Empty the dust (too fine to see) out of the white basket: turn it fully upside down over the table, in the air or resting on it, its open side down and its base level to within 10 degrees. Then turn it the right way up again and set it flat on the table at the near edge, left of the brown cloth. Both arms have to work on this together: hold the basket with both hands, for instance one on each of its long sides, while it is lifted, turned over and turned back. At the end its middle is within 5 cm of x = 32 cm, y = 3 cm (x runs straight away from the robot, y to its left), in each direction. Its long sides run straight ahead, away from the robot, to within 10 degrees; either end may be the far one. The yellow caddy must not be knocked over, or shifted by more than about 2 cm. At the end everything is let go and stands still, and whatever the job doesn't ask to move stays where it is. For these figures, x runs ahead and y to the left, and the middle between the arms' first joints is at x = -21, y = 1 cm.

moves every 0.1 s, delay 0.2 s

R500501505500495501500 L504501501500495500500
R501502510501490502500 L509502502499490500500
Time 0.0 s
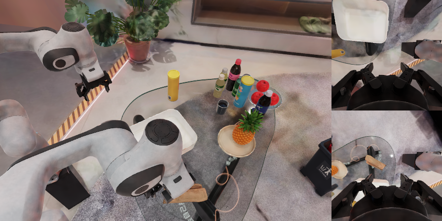C552 R500682313501600503418503442085e402599244 L424685415500600501419500442085e329599345

R502505518502486504500 L515505503499486500500
R504507521502483504500 L519506505499483501500
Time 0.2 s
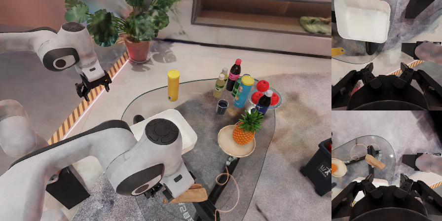C552 R500682314501600503422502438085e403599244 L425685415500600501422500437085e330599345

R503508523502481504492 L520507505499482501492
R502508524502481504492 L520508504498482500492
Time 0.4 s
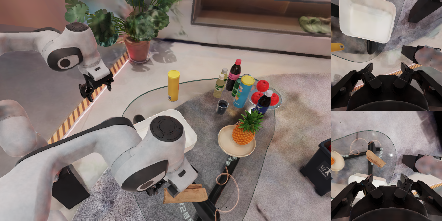C552 R500683318498600504429501429085e407597245 L428686416500600500430500429085e334597346

R503510523502482505491 L520510504498482500492
R504511523502482505500 L519511504499482500500
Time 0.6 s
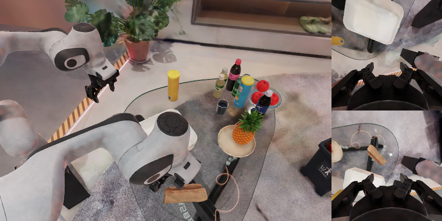C552 R500685323494600504441500419080e413595247 L432688417499600499441499419080e339595348

R504513525502482505494 L521511505499482500494
R503513525503482504500 L521512505499482500500
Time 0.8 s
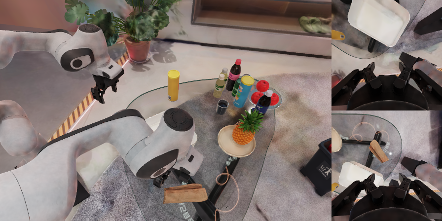C552 R501688329489599504456499410073e420593251 L437691418500600497456497410074e345593351

R503516526503482504494 L522515505498482500493
R503517525502482504500 L523516505498482500500
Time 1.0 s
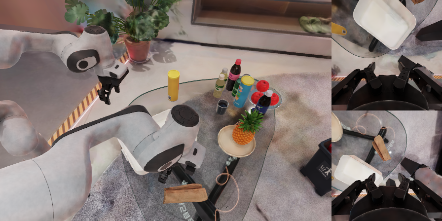C552 R501691334486599504469499405070e425592255 L441693419500600496469497405070e349592354

R504519526502482504493 L523518505499482500494
R504520527502482504500 L523519506499482501500
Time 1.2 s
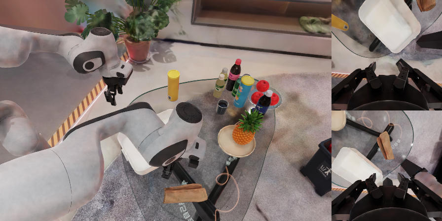C552 R502694339482598503483500402066e430591260 L446697420501600495482495402066e354591358

R504522526502482505494 L523521505499482500494
R503523527502482505500 L523522506498482500500
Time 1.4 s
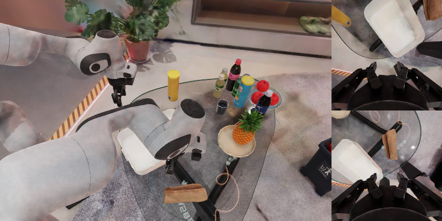C552 R502697344480598502493501400063e434591264 L449699421501600495493495400064e358591360

R503514518501490503500 L514513503499490500500
R503515516501491502500 L514514503499491500500
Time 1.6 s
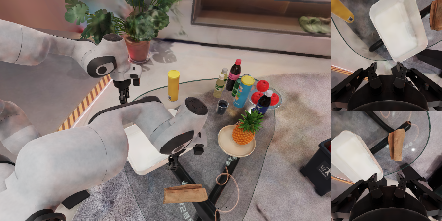C552 R502702349477597500507502400060e439592271 L454704422502600494507494400060e363591365

R502518518502486502500 L517517504500486500500
R501519519501489503500 L516519503499489500500
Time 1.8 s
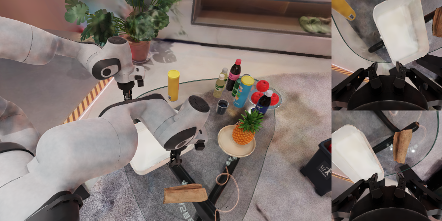C552 R503706353475597499515503401059e443593276 L457707423502600493515493401058e367591368

R503522519501490503492 L516521503499490501493
R504521518502487503492 L516519505499486500493
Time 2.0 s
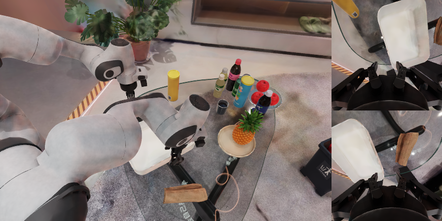C552 R503712358473596497526504404059e447594281 L461713424503600492526492404058e371592371

R502521518501489503495 L516521504500489500495
R502526519501489503500 L515525504500490500500
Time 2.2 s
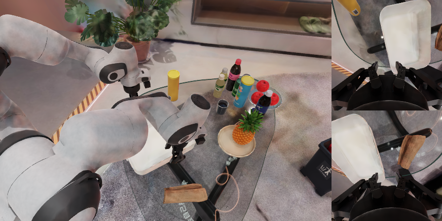C552 R504714360472596496533506406053e449596285 L463715425503600492533491406054e374593374

R502524516502489502500 L513523503500489500500
R502523514501491502500 L513522503499491500500
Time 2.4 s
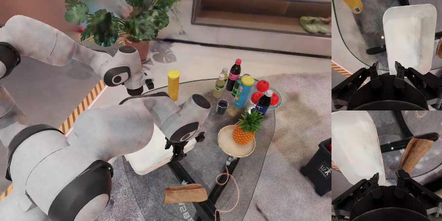C552 R504719363470595494541507409051e452598291 L466720425504600492541491409051e378594378

R502518511501494501500 L510517502499494500500
R502513508 L507513502
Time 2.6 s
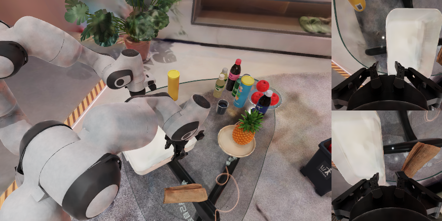C552 R504724366469595492548508413051e455601295 L468725426505600492548491413051e381596381

R501511505 L505511501
R500512504 L504512500
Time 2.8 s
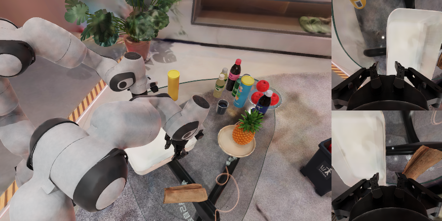C552 R504728369469595492551509415051e457603298 L470728426505599491551490415051e384597384

R501511505 L504510501
R501508504 L503507502
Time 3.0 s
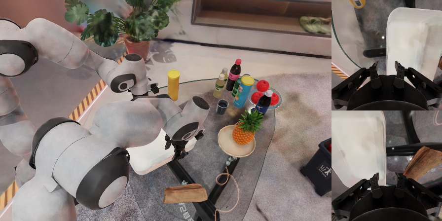C552 R504730369469595492551509415051e458604299 L471730426505599491551490415051e385598385

R500506504 L503507501
R500507503 L503508501
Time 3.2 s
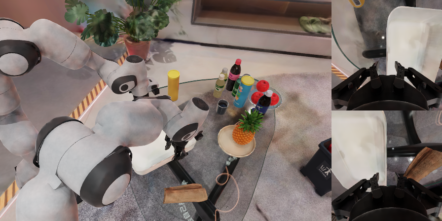C552 R505732370469595492551509415051e459605300 L471732427505599491551490415051e387599386

R501508504 L504508500
R501507503 L503506501
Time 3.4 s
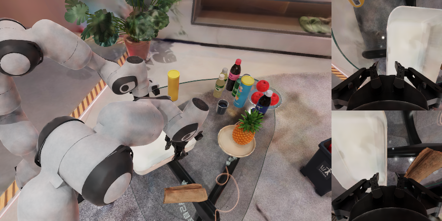C552 R504733370469595492551509415051e459605301 L472733427505599491551490415051e388599387

R500504502 L502503501
hold
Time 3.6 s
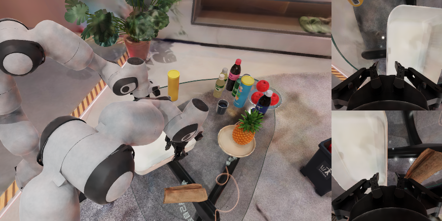C552 R505735371469595492551509415051e460606302 L472735427505599491551490415051e389600388

hold
hold
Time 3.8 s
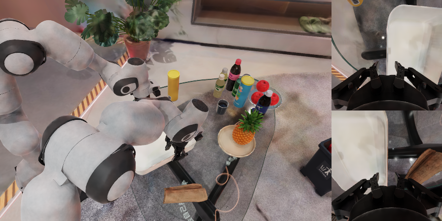C552 R505735371469595492551509415051e460606302 L473735427505600491551490415051e389600388

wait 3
R499514500500500500493 L501514497500500500493
R498528500500500500493 L501528495500500500493
R498536501499500500480 L501536495500500500482
R498532502500500500485 L501531497501500500487
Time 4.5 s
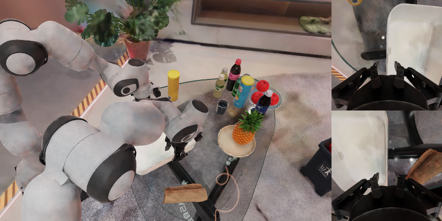C552 R504738371469595492551510415048e461607303 L473739426505600491551490415046e391601390

R500517503500500500473 L501517499501500500477
R500510501500500500481 L501509499500500500486
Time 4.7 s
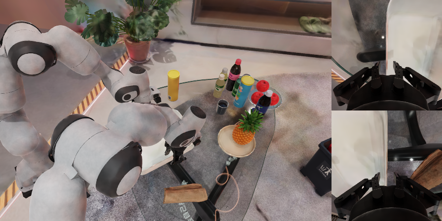C552 R504746371469595491551509415040e463610306 L473747425505600491551490415036e395604393

R501504501500500500473 L501504500500500500470
R500503501500500500481 L500502501500500500479
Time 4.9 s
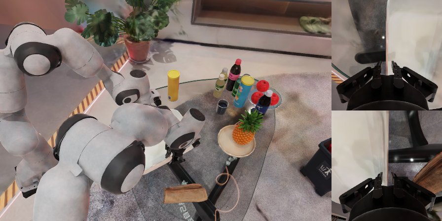C552 R503750372469595491551509415023e464612308 L473750425505600492551491415026e397606394

R500502500500500500483 L500501500500500500487
R500502500500500500491 L500501500500500500495
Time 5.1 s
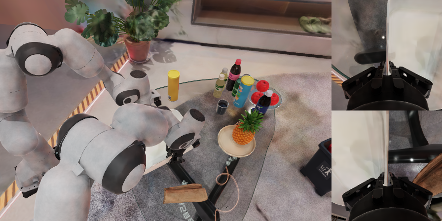C552 R504750372469595491551509415013e464612308 L473751425505600492551491415009e397606394

R501502499500501500495 L500500500
R501501499499501500495 L500499500
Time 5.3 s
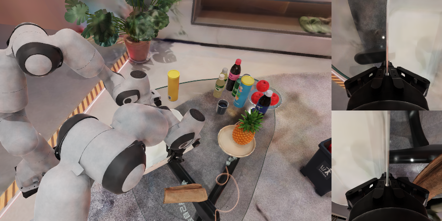C552 R503750372469595492551510415005e464613308 L473751425505600492551491414005e397606394

R501492499499500500495 L500491500
R501484499 L500482500
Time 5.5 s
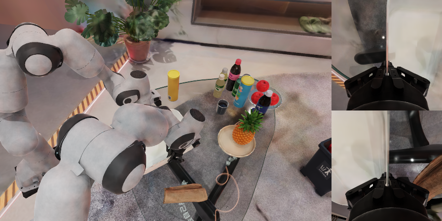C552 R503750372469595492551510415005e464612308 L473751425505600492551491414005e397606394

R500467499 L500465500
R500457498 L499455499
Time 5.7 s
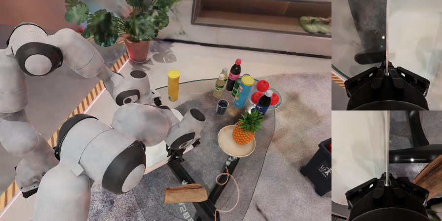C552 R503749372468595492551510415005e464612308 L473750425505600492551491414005e397606393

R500451497 L499449498
R500451497 L499448498
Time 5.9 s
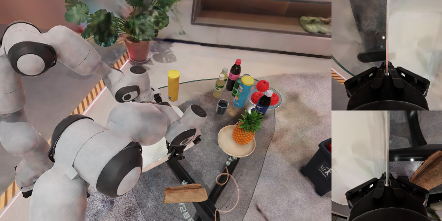C552 R504739372469595492551510415005e461608304 L474739426505600493551491415005e392602389

R500472498 L499469499
R500493498 L499490499
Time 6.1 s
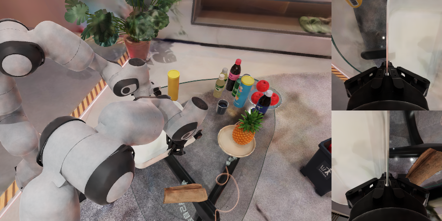C552 R504731372469595492551510415005e459605300 L473731425505600493551491415005e388599386

R500508498 L500505499
R501505499
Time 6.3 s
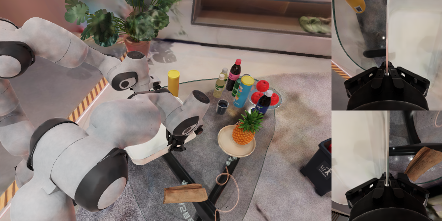C552 R503725372468594492551510415005e457603298 L473726425504600492551491415005e385597383

L501495501
L500495500
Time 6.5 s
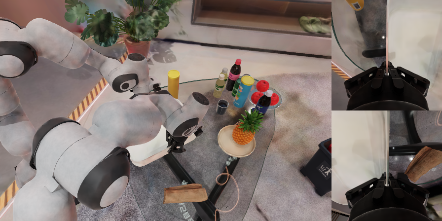C552 R503727372468594492551510415005e458604299 L473728425504600492551491415005e386597384

L499498500
hold
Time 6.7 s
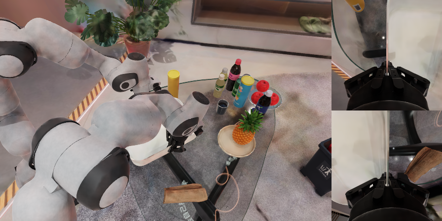C552 R503726372468594492551510415005e458603298 L473727425504600492551491415005e385597383

hold
hold
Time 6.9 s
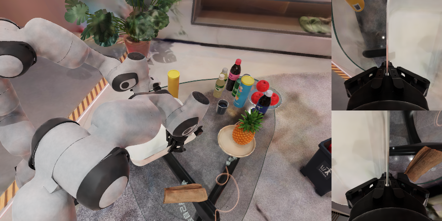C552 R503726372468595492551510415005e458603298 L473727425504600492551491414005e385597383

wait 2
R501494506502503497495 L505492509501502497496
R502487512503505494495 L511485518503505494496
R503477519505507490495 L517476527505507490495
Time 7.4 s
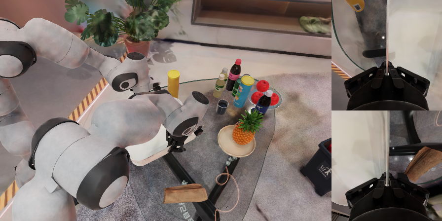C552 R504726372469595492551509414005e457603298 L474726426505600492551491414005e385597383

R504473522506508488495 L519473530506508488495
R507469524507508485495 L523468532506508485495
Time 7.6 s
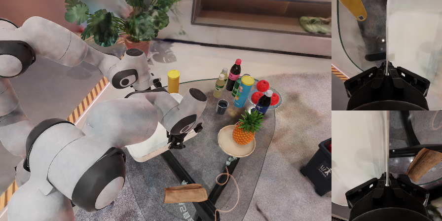C552 R504722376474597496547509412005e455602297 L477722431511599495546491412005e384597383

R507466525506508484495 L525466532506509485495
R510464525506508484495 L526464531506508484495
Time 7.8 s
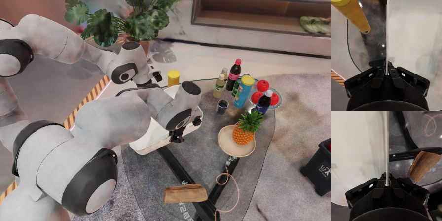C552 R506714383487599504542509410005e451599293 L482713439523597500538491408005e382596383

R512463524506508484495 L527463529505507483495
R515463522505507483495 L527463526504507483495
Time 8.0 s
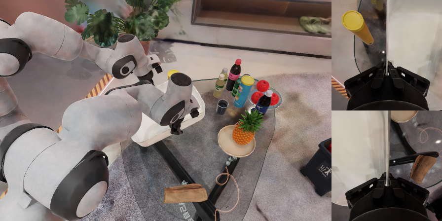C552 R507708387497600508539509408005e448598291 L487707445532595503533492406005e381596383

R515462520505507482495 L527462524504507482495
R517462519504506482495 L528462522504506482495
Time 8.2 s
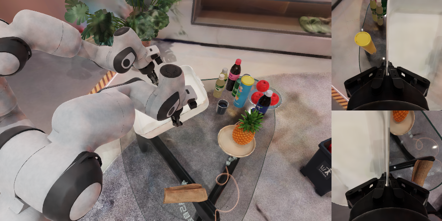C552 R510699393510599513535509407005e446596289 L492699452544590505527492404005e381596384

R518462518504505482495 L527463520504505482495
R519461516503505482495 L527463518503505482495
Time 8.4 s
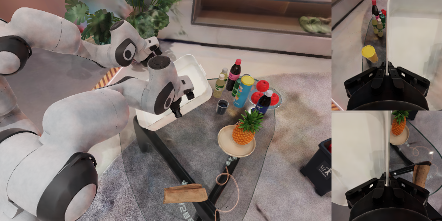C552 R513691398523596516532508406005e444596288 L498690457556583506521493403005e381596384

R518461515504505481495 L526463518503504481495
R518462513503504481495 L525464515503504481495
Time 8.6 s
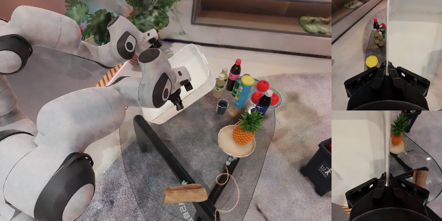C552 R516682402537591518530507405005e443595287 L503681462566574507517494402005e381597386

R518463512503504481495 L524465513503504481495
R517463510503504481495 L523465512502504481495
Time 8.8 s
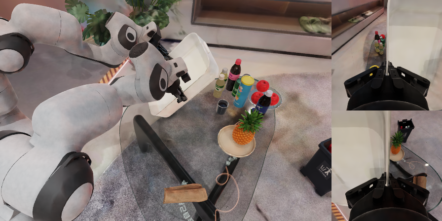C552 R520674406550584520528506404005e443595287 L508672466576564507514495401005e382597387

R516463510502504481495 L522466511502504481495
R516465508502503481495 L520469509502503481495
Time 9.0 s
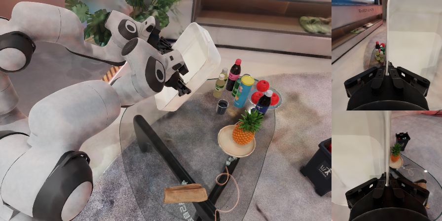C552 R524664409564574521526505404005e442595288 L514662469587549506510496401005e382598389

R516466507502503481495 L519469508502503481495
R514468505502503481495 L517471506502503481495
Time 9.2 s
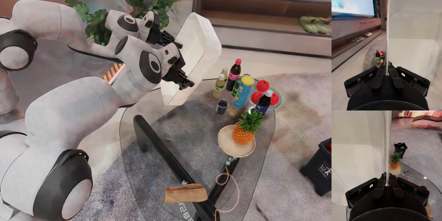C552 R527656411575563521524504403005e442595288 L518654472593536505507497400005e383599391

R512468505502503481495 L516472505501503480495
R511469503502503481495 L514474504501502480495
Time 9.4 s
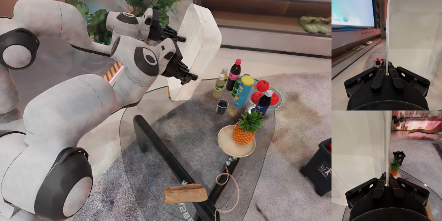C552 R530649413583551521523502403005e442595289 L522647473597523504505499400005e383600394

R510471502502503481495 L513476503501502481495
R508473501501503481495 L512477501501503481495
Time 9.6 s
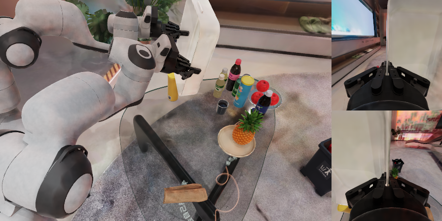C552 R532642414590538521522501402005e441596290 L524640475600508503503500400005e384601396

R506473500501503481495 L510478501501503481495
R504476499501503481495 L508481500501503481495
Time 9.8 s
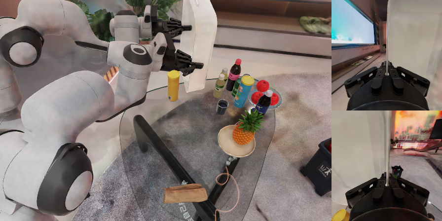C552 R533637414594528520521500402005e441596290 L526635475600497502502501400005e384602397

R504476498501503481495 L507482498501503481495
R501478497501503481495 L505485497500503481496
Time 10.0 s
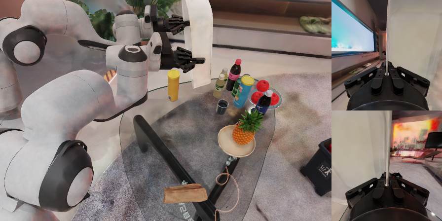C552 R533632414597514519519498402005e441596292 L528629476598483500501503400005e385603400

R500479496501503481495 L504487497500503481496
R498481495501503481495 L503488495500503481496
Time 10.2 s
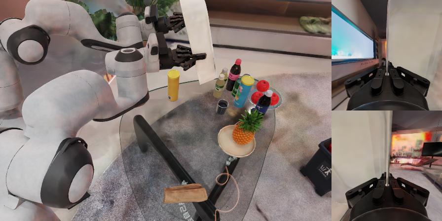C552 R534626414598496517517496401005e440597293 L529623475594465498499504400005e386606404

R497482495501503481495 L502489495500504481496
R495484494501504481495 L501491494500504482496
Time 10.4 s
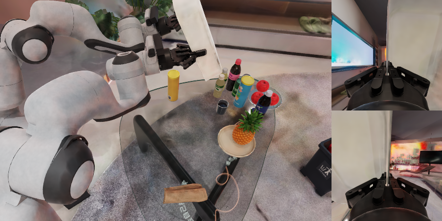C552 R533622414597481515515495401005e440597295 L529619475587451496498505400005e388608407

R493484494500504481495 L499493494500504482496
R492485493500504481495 L498495493499504482496
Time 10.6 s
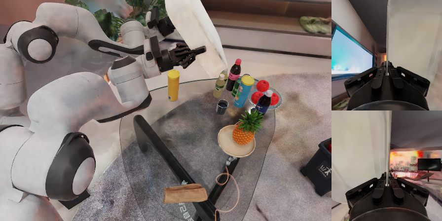C552 R532619413594470514513494401005e440598296 L529616474581442494497506400005e389610409

R492485492500503481495 L498496492499504482496
R491487492500504481495 L497497492499504482496
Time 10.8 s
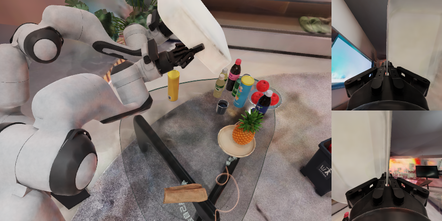C552 R530616412589457512510493401005e440599298 L528613474572431492496507400005e391614413

R490488492500504481495 L497498491499504482496
R488489492500504481495 L496499491499504481496
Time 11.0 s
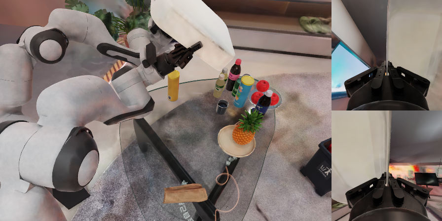C552 R528613411582444511507492401005e441600300 L526610472561422491496508400005e393618416

R488489491500503481495 L495499491499503481496
R487490491499503481495 L495500491499503482496
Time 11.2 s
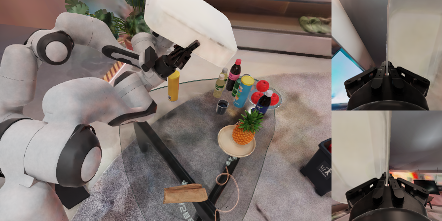C552 R524611410571430508503491400005e441602303 L523608471546412490495509401005e397625420

R488491491499503483495 L495501491499503484496
R493493494500503489495 L499504493499503490496
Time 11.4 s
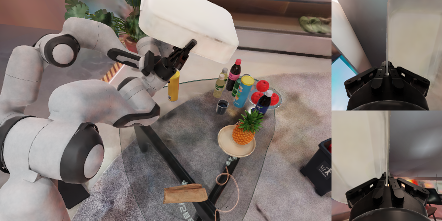C552 R522610408563423508502491400005e442603305 L522607470536407490495509401005e399629422

R495494495500503492495 L500505494499502492496
R494493495500503491495 L499503494499502492496
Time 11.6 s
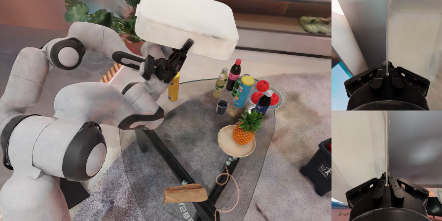C552 R519609407553415508500490400005e443604307 L520606468523403490495510401005e403634423

R494493494500503490496 L499504493500502491496
R496495495499503492496 L501506494499502493496
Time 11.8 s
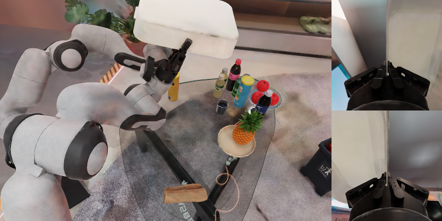C552 R518608407549413508499491400005e443605308 L518605468518402490495510401005e404636423

R497495497500502496496 L503506496499502497496
R497495496500502495496 L502505495500502497496
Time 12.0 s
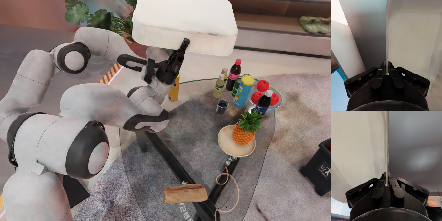C552 R516607406542410508498490400005e443605309 L517604467511401490496510401005e406639423

R496494495500502493496 L500504494500502494496
R496495494500503492496e494503506 L501506493499502493496
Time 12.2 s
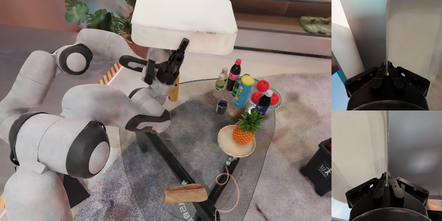C552 R515607406539408508497490401005e444606309 L516604467507401490496510401005e408641423

R500497496500503496496e493502504 L506508495499502497496
R500497498 L505506496
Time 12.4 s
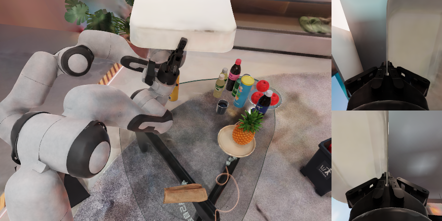C552 R514606405534406508497490401005e444606310 L515603466502401490496510401005e409643423

R501496498 L505506497
R502497497 L506507496
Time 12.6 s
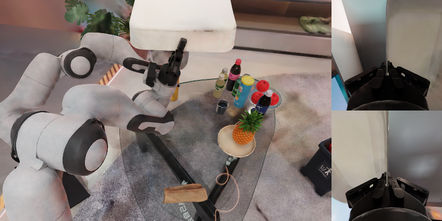C552 R514606405531405508496490401005e442607311 L515604466499400491496509401005e410645423

R502497497 L507507496
R502497497 L506507496
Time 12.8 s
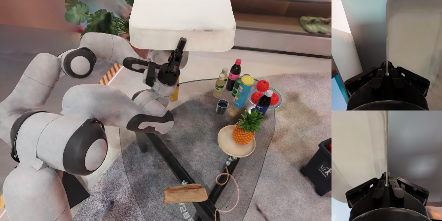C552 R514606405531405508496490401005e442607311 L515603466499400490496510401005e410645423

R501498499 L504506497
L502504498
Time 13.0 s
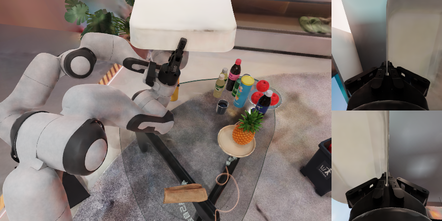C552 R514606404532406508495490401005e442607311 L516604466500400491495509401005e410645423

L502503498
R500498500 L501502498
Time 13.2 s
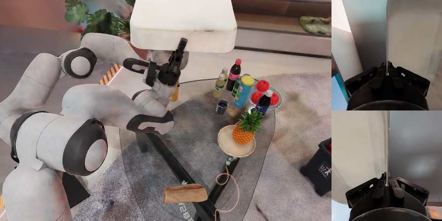C552 R514606404532406508494490401005e442607311 L516605466500400491495509401005e411645423

R500498500 L501502499
L501502499
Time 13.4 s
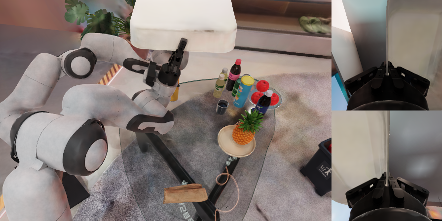C552 R514606404532406508494490401005e442607311 L516605466500400491495509401005e411645423

L501502499
L501502498
L501502498
L501502498
L501502499
L501503499
R504502501500500505495 L505505499501500505496
R507505502501500509495 L509507500501500510496
R511507502501499515495 L512509501501500516496
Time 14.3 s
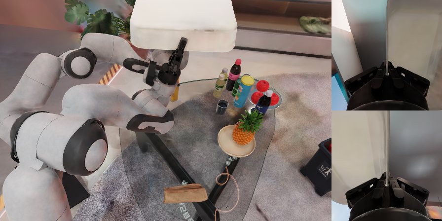C552 R515606404533406507494490401005e442607311 L517605466501400491494509401005e410645423

R513508502501499518495 L513510501502500519496
R516510501501499520495 L516512500501500520496
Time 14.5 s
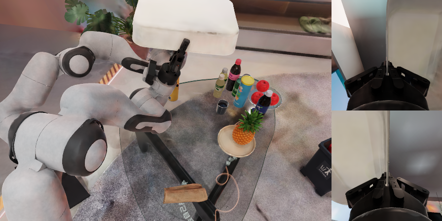C552 R517607405541409507495490401005e442606310 L519606466510401490494509401005e408642423

R515511500501499519495 L514512499501499520495
R516512500501499519495 L513513499501499520495
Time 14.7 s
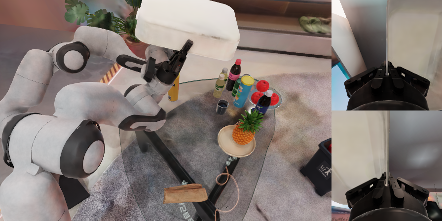C552 R520609406554416507497490401005e441604308 L522608467524404489492509401005e404636423

R515512500501499520495 L512513499501499520496
R514511500501499519495 L511513499501499519496
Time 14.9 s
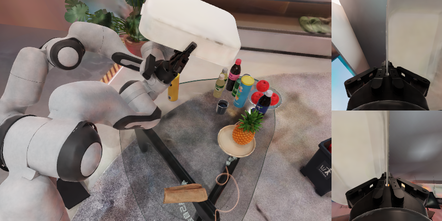C552 R524612406568427507500491400005e440602304 L526611467541410489492508401005e400629421

R514512499501498519495 L510514499501498519496
R513514499501498519495 L508515498501498519496
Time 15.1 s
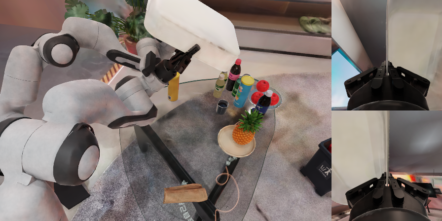C552 R526614406575435507501491400005e440601302 L528613468551415489491508401005e398625420

R511514499501499520495 L507515498501498520496
R509514499500499519495 L505516498500498520496
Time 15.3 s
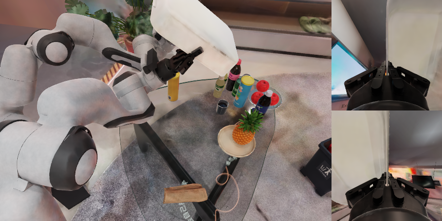C552 R529617406584446507504492400005e439599299 L530615468563423489492507401005e395620417

R509515499500499519495 L504516498500498520496
R508517497500499519495 L503518497500499519496
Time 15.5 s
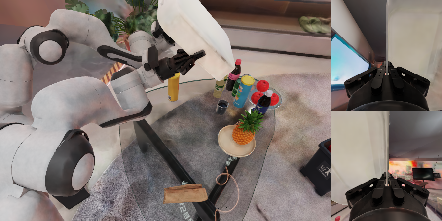C552 R532620407592462509507494400005e439598296 L532619468576436490493506400005e392614412

R506518498500499519495 L502519497500499519496
R504519497500499519495 L500520497500499519496
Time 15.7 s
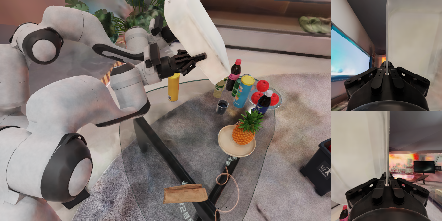C552 R533623407596472509508494400005e439597294 L533621468583444491493505400005e390611410

R504520497500498520495 L498520496500498520496
R502520496499499520495 L497520496499498520496
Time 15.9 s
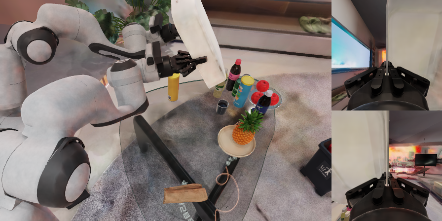C552 R534626407598486511510496401005e439596291 L533625468590456492493504400005e389608406

R501521497499499519495 L496522496499498520496
R498524496499499519495 L494524496499499519496
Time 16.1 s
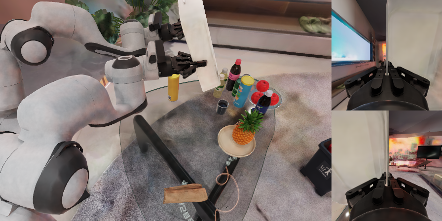C552 R534630406599501512512497401005e439595289 L533629468595470494494503400005e387605403

R498526496499499519495 L493526496499499520496
R496526495499499520495 L491526494499499520496
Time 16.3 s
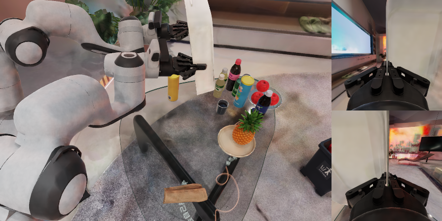C552 R534635406598515513514498401005e439595287 L532634467599484495495502400005e386603399

R495527494498499520495 L490526494499498520496
R493529494498498519495 L487529493498498520496
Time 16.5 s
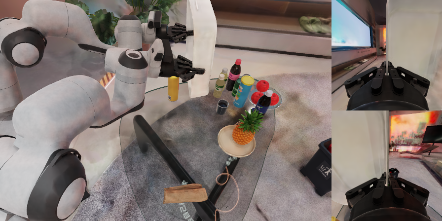C552 R533640405595529514515500401005e439594286 L530639467600498496496500400005e386602397

R492532493498498519495 L486530493498498520496
R491534492498498520495 L485532492498498520496
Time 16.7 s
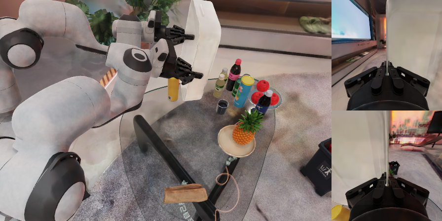C552 R531645405589543515516501401005e440594285 L528644466599513498498499400005e385601394

R490534492498498520495 L484532491498498520496
R490534491498498519495 L483532490498498519496
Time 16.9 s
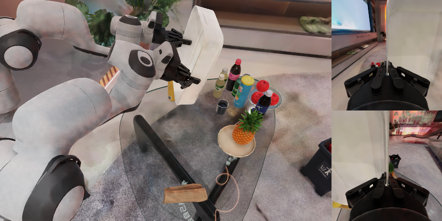C552 R529651404582555516518502402005e440594284 L525651465596527499500498400005e385600392

R489535490498498518495 L482532490498497518496
R493525493498499512495 L487522492498498512496
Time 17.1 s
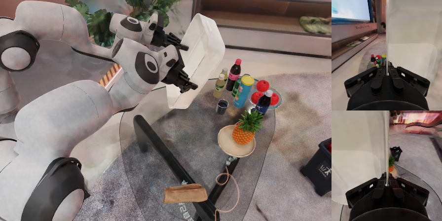C552 R527657402573566517519503402005e440594283 L522657464592540500502496400005e384599390

R494524492499498511495 L488521492498498511496
R493529491498498514495 L485526491498497513496
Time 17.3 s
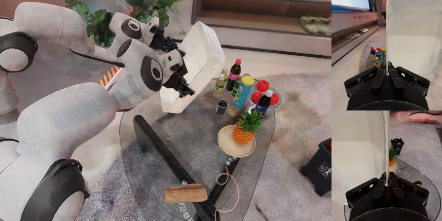C552 R525663401565574517521504402005e441594283 L519663462586550501504495400005e384598389

R493530491498498513495 L485526490498497513496
R494528491498498512495 L486524490499497512496
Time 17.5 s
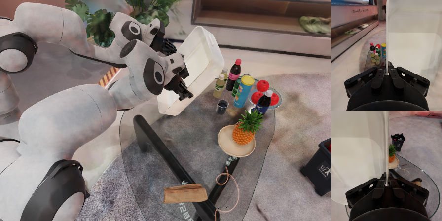C552 R523668400558579517522505403005e441594283 L516668461582557501506494400005e384598388

R492531490498497513495 L484526490498497513496
R493533490498497513495 L483528488498496513496
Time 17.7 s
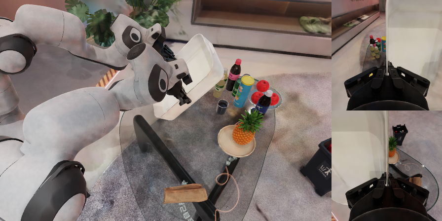C552 R522674398549585517523506403005e441594283 L513674459575566503509494401005e384598387

R495531490498497512495 L485526488498496511496
R494531489497497512495 L484527488497496512496
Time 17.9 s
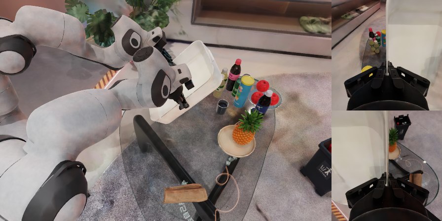C552 R520680396540590517526507404005e442594284 L510681456568573503512493401005e384597386

R493534488497497513495 L483529486497496513496
R494534488497496512495 L484528486497495512496
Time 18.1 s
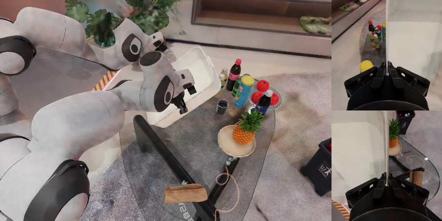C552 R519684395534593516527507404005e443594285 L508685455564577504515493401005e384597386

R496534487497496512495 L485528485497495511496
R495535486497496512495 L485529484497495511496
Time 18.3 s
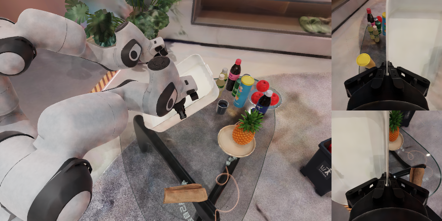C552 R518690392525596515530507405005e444595286 L504691452556583504519492402005e384597385

R497523491498498508495 L491517490498497507496
R498522491498498508495 L491517490498496506496
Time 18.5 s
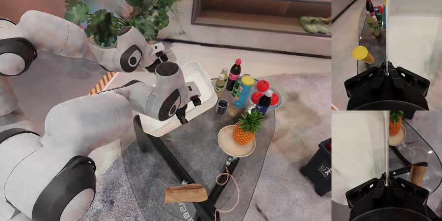C552 R517697390517598514533508406005e445596288 L501698449549587504523492403005e385598385

R496527489497497509495 L488522487497495508496
R497536484496495511495 L485531481497494511496
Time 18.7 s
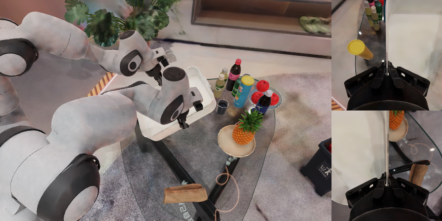C552 R517701388511599513535508407005e446596290 L499702447545589504525491404005e385598385

R499526490497497507496 L492520488498496507496
R499522491497497507495 L492517489498496506496
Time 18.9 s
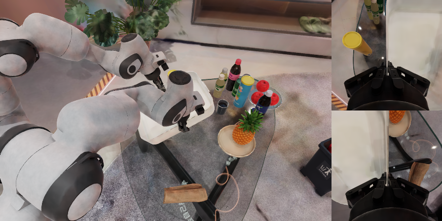C552 R516706386504599511537508408005e448597291 L496708444538592503530491405005e386598385

R497526488496496509495 L489521486497495507496
R498535484496495511495 L487529480496494509496
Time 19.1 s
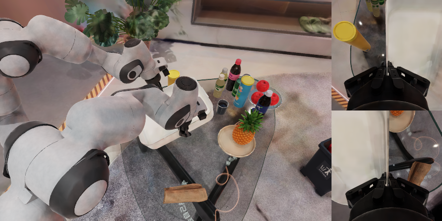C552 R516711384498600509540508409005e450599294 L494712441532595503534491406005e388599385

R500526489497498507495 L494520487498496505496
R499522491497498506495 L493516489498496505496
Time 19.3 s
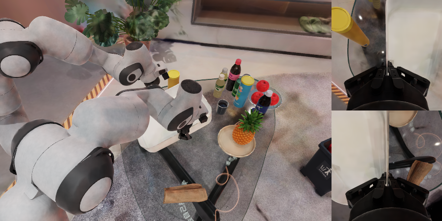C552 R516716382492600506543509410005e452600296 L492718438527596501537491408005e389599385

R498525488496495507495 L490520485497494507496
R500534483495494509495 L489529478496493508496
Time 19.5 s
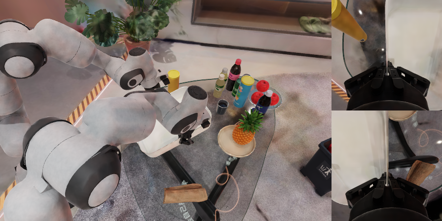C552 R516721380488599504545509411005e454602299 L491722436523597501540491409005e391600386

R502525488497497506495 L496520486497496505496
R500521490497497506495 L495516488497496504496
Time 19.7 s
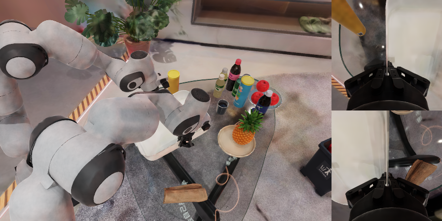C552 R516726377483598500549509413005e456604301 L488727432518598499545491411005e392601386

R500524488496495507495 L492518484496493506496
R502532484495494508495 L491526479496493507496
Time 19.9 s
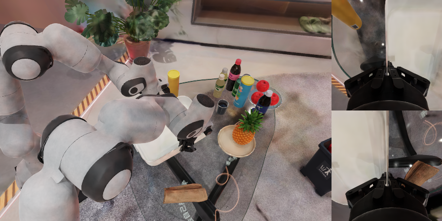C552 R517730376479598498551509415005e459607303 L487732429514599497548491413005e395602387

R502525488496497506495 L496520486498495504496
R499518494497499503495 L498514495499498501496
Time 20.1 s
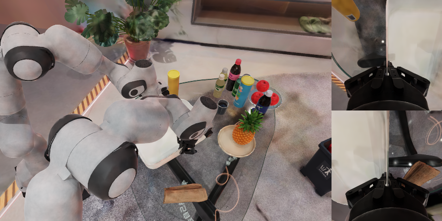C552 R517735373474596494555510417005e462609305 L485736425509599495553490416005e396603387

R497517496 L498513498499499501496
R498521494 L499517496
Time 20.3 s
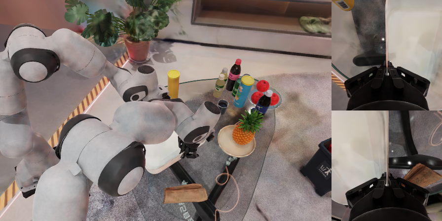C552 R518740372472596492557510418005e465612308 L484741422507600493556491417005e399605387

R499520494499500501495 L501514496
R500513495 L500508497500498500496
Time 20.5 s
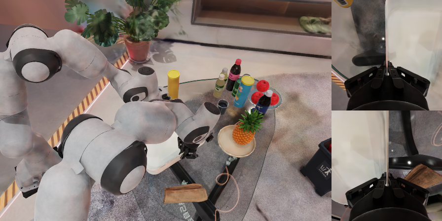C552 R518743372471595491558510419005e466614309 L484744422506600493556491418005e400606388

R498511496 L499505498
R498511496498501501495 L499507498
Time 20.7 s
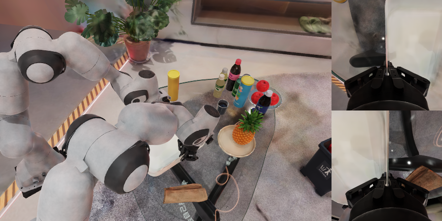C552 R518746371471595491558510419005e467615310 L484747421506600493556491418005e402607389

R498512495 L499507498
R498511495 L500507498
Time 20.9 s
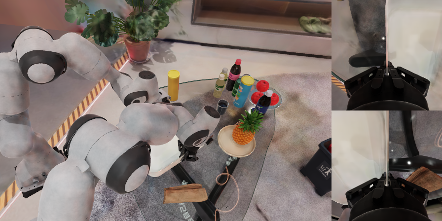C552 R518747371471595490558510419005e467616310 L484748421505600493557491418005e403608389

R498511495 L500506498499499500496
R498508495 L500503499
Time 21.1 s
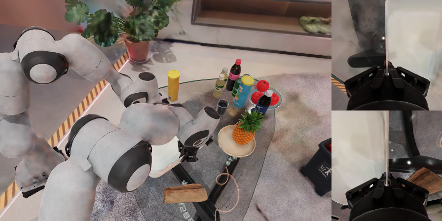C552 R519748371471595490559510419005e468617311 L483750421505600493557491419005e403608389

R498506496
R498505496
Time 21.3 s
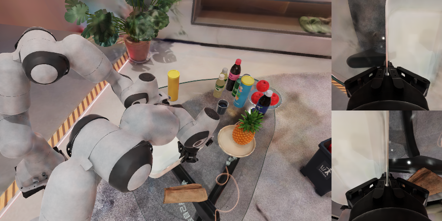C552 R519750371470595490558510419005e468617311 L484751421505600493558491419005e404609390

R498505496
R498505496
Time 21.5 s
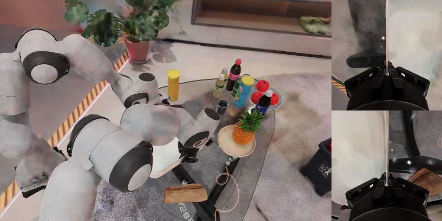C552 R519750371470595490558510419005e468617311 L484751421505600493558491419005e404609390

R498505496
R498504497
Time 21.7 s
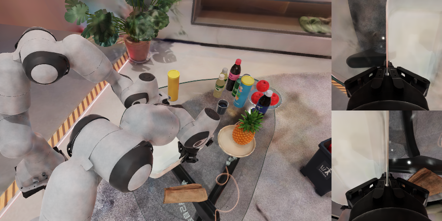C552 R519750371470595490558510419005e468617311 L484751421505600492558491419005e404609390

R498503497
R498503497
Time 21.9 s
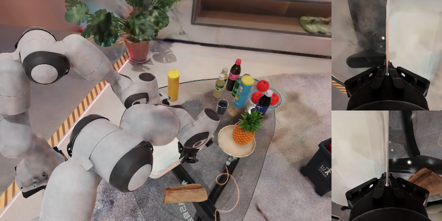C552 R518750371470595490558510419005e468617311 L484751421505600492558491419005e404609390

R498503497
R498503497
R498503497
R498503497
R499503497
R499503497
R499503497
R499503497
R499503497499500501540 L499501499500500500540
R499502497499500501540 L499501499500500500540
R499499497499499501540 L500498500500500500540
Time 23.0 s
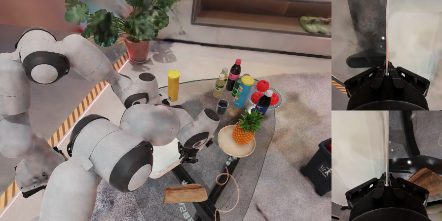C552 R518750370470595490557509419007e468618311 L484751421505600492558491419007e404609390

R499491501501499501540 L504491503501500499540
R499476500500499501540 L501477502500500500540
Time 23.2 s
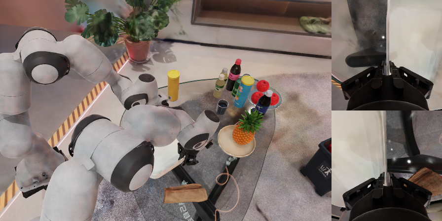C552 R519752369470595489557509419024e469618311 L483751420505600492558491419025e404609390

R499466497500500501540 L498466503500500500540
R501452496500500500540 L497451504500499500540
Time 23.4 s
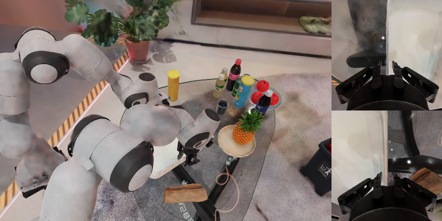C552 R519749370470595489558509419036e468617311 L483749421505600492557491419038e403608389

R501445494500500501536 L496447504500499500534
R500451494500500501527 L497452503500500500525
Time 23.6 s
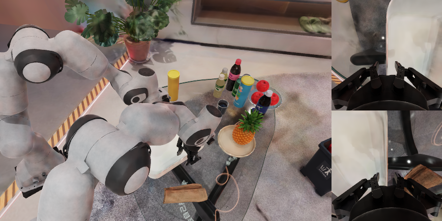C552 R519742370470595489558509419053e467614308 L483741421505600492558490419055e399605387

R500458495500499501519 L498458503500500500516
R499480497499499501510 L499479502500500500508
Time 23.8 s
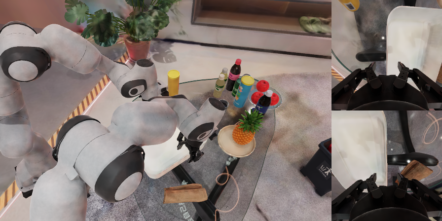C552 R520730369470595490557509419070e464609304 L482730422505600492558490419073e393601384

R498494499 L500493501
R498502500 L500503500
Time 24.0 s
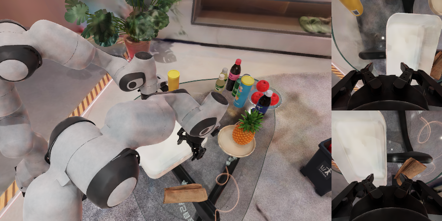C552 R520723368470595490558509419084e462607301 L482723423505599491558490419085e389598382

hold
R499496501 L502497501
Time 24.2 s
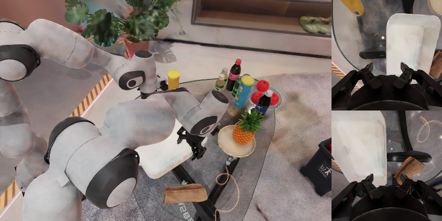C552 R520723368469594489557509419085e462607301 L482723423505599491558490419085e389598382

R498497500 L501497501
R498499499
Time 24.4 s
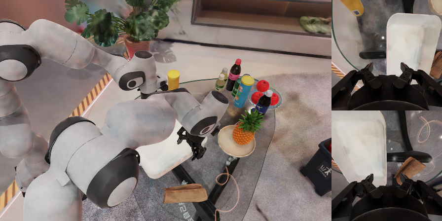C552 R520723368469595489558509419084e463607301 L482723423505599491558490419085e389598382

hold
hold
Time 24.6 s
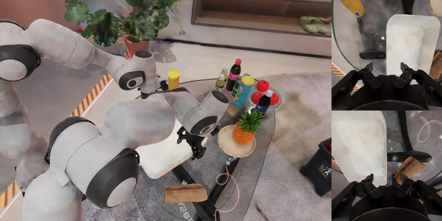C552 R520722368469594489558509419084e462607301 L482723423506599492558490419085e389598382

hold
hold
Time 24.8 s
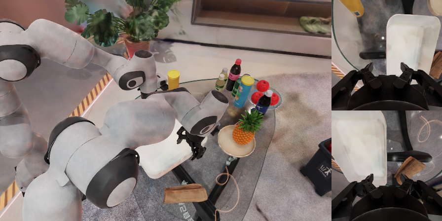C552 R520722368469594489558509419084e462607301 L482723423505599492558490419085e389598382

hold
hold
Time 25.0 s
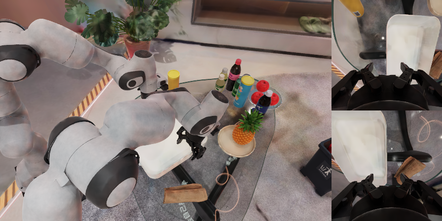C552 R520722368469594489558509419084e462607301 L482722423506599492558490419085e389598382

hold
hold
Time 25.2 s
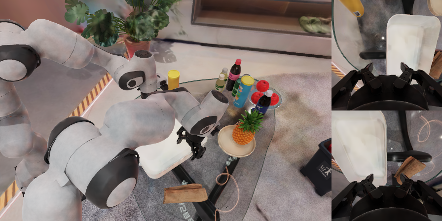C552 R520722368469594489558509419084e462607301 L482722423505600492558490419085e389598382

hold
hold
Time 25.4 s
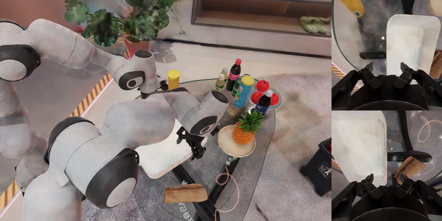C552 R520722368469594489558509419084e462607301 L482722423505600492558490419085e389598382

hold
hold
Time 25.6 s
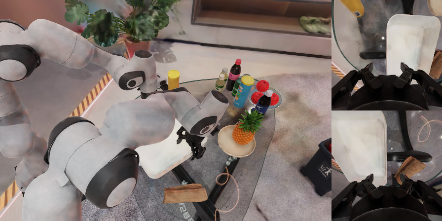C552 R520722368469594489558509419084e462607301 L482722423505600492558490419085e389598382

hold
hold
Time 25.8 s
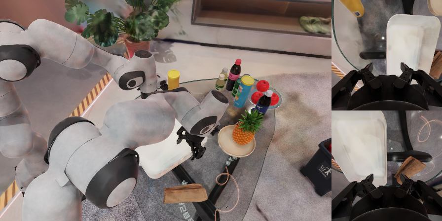C552 R520722368469594489558509419084e462607301 L482722423505600492558490419085e389598382

done
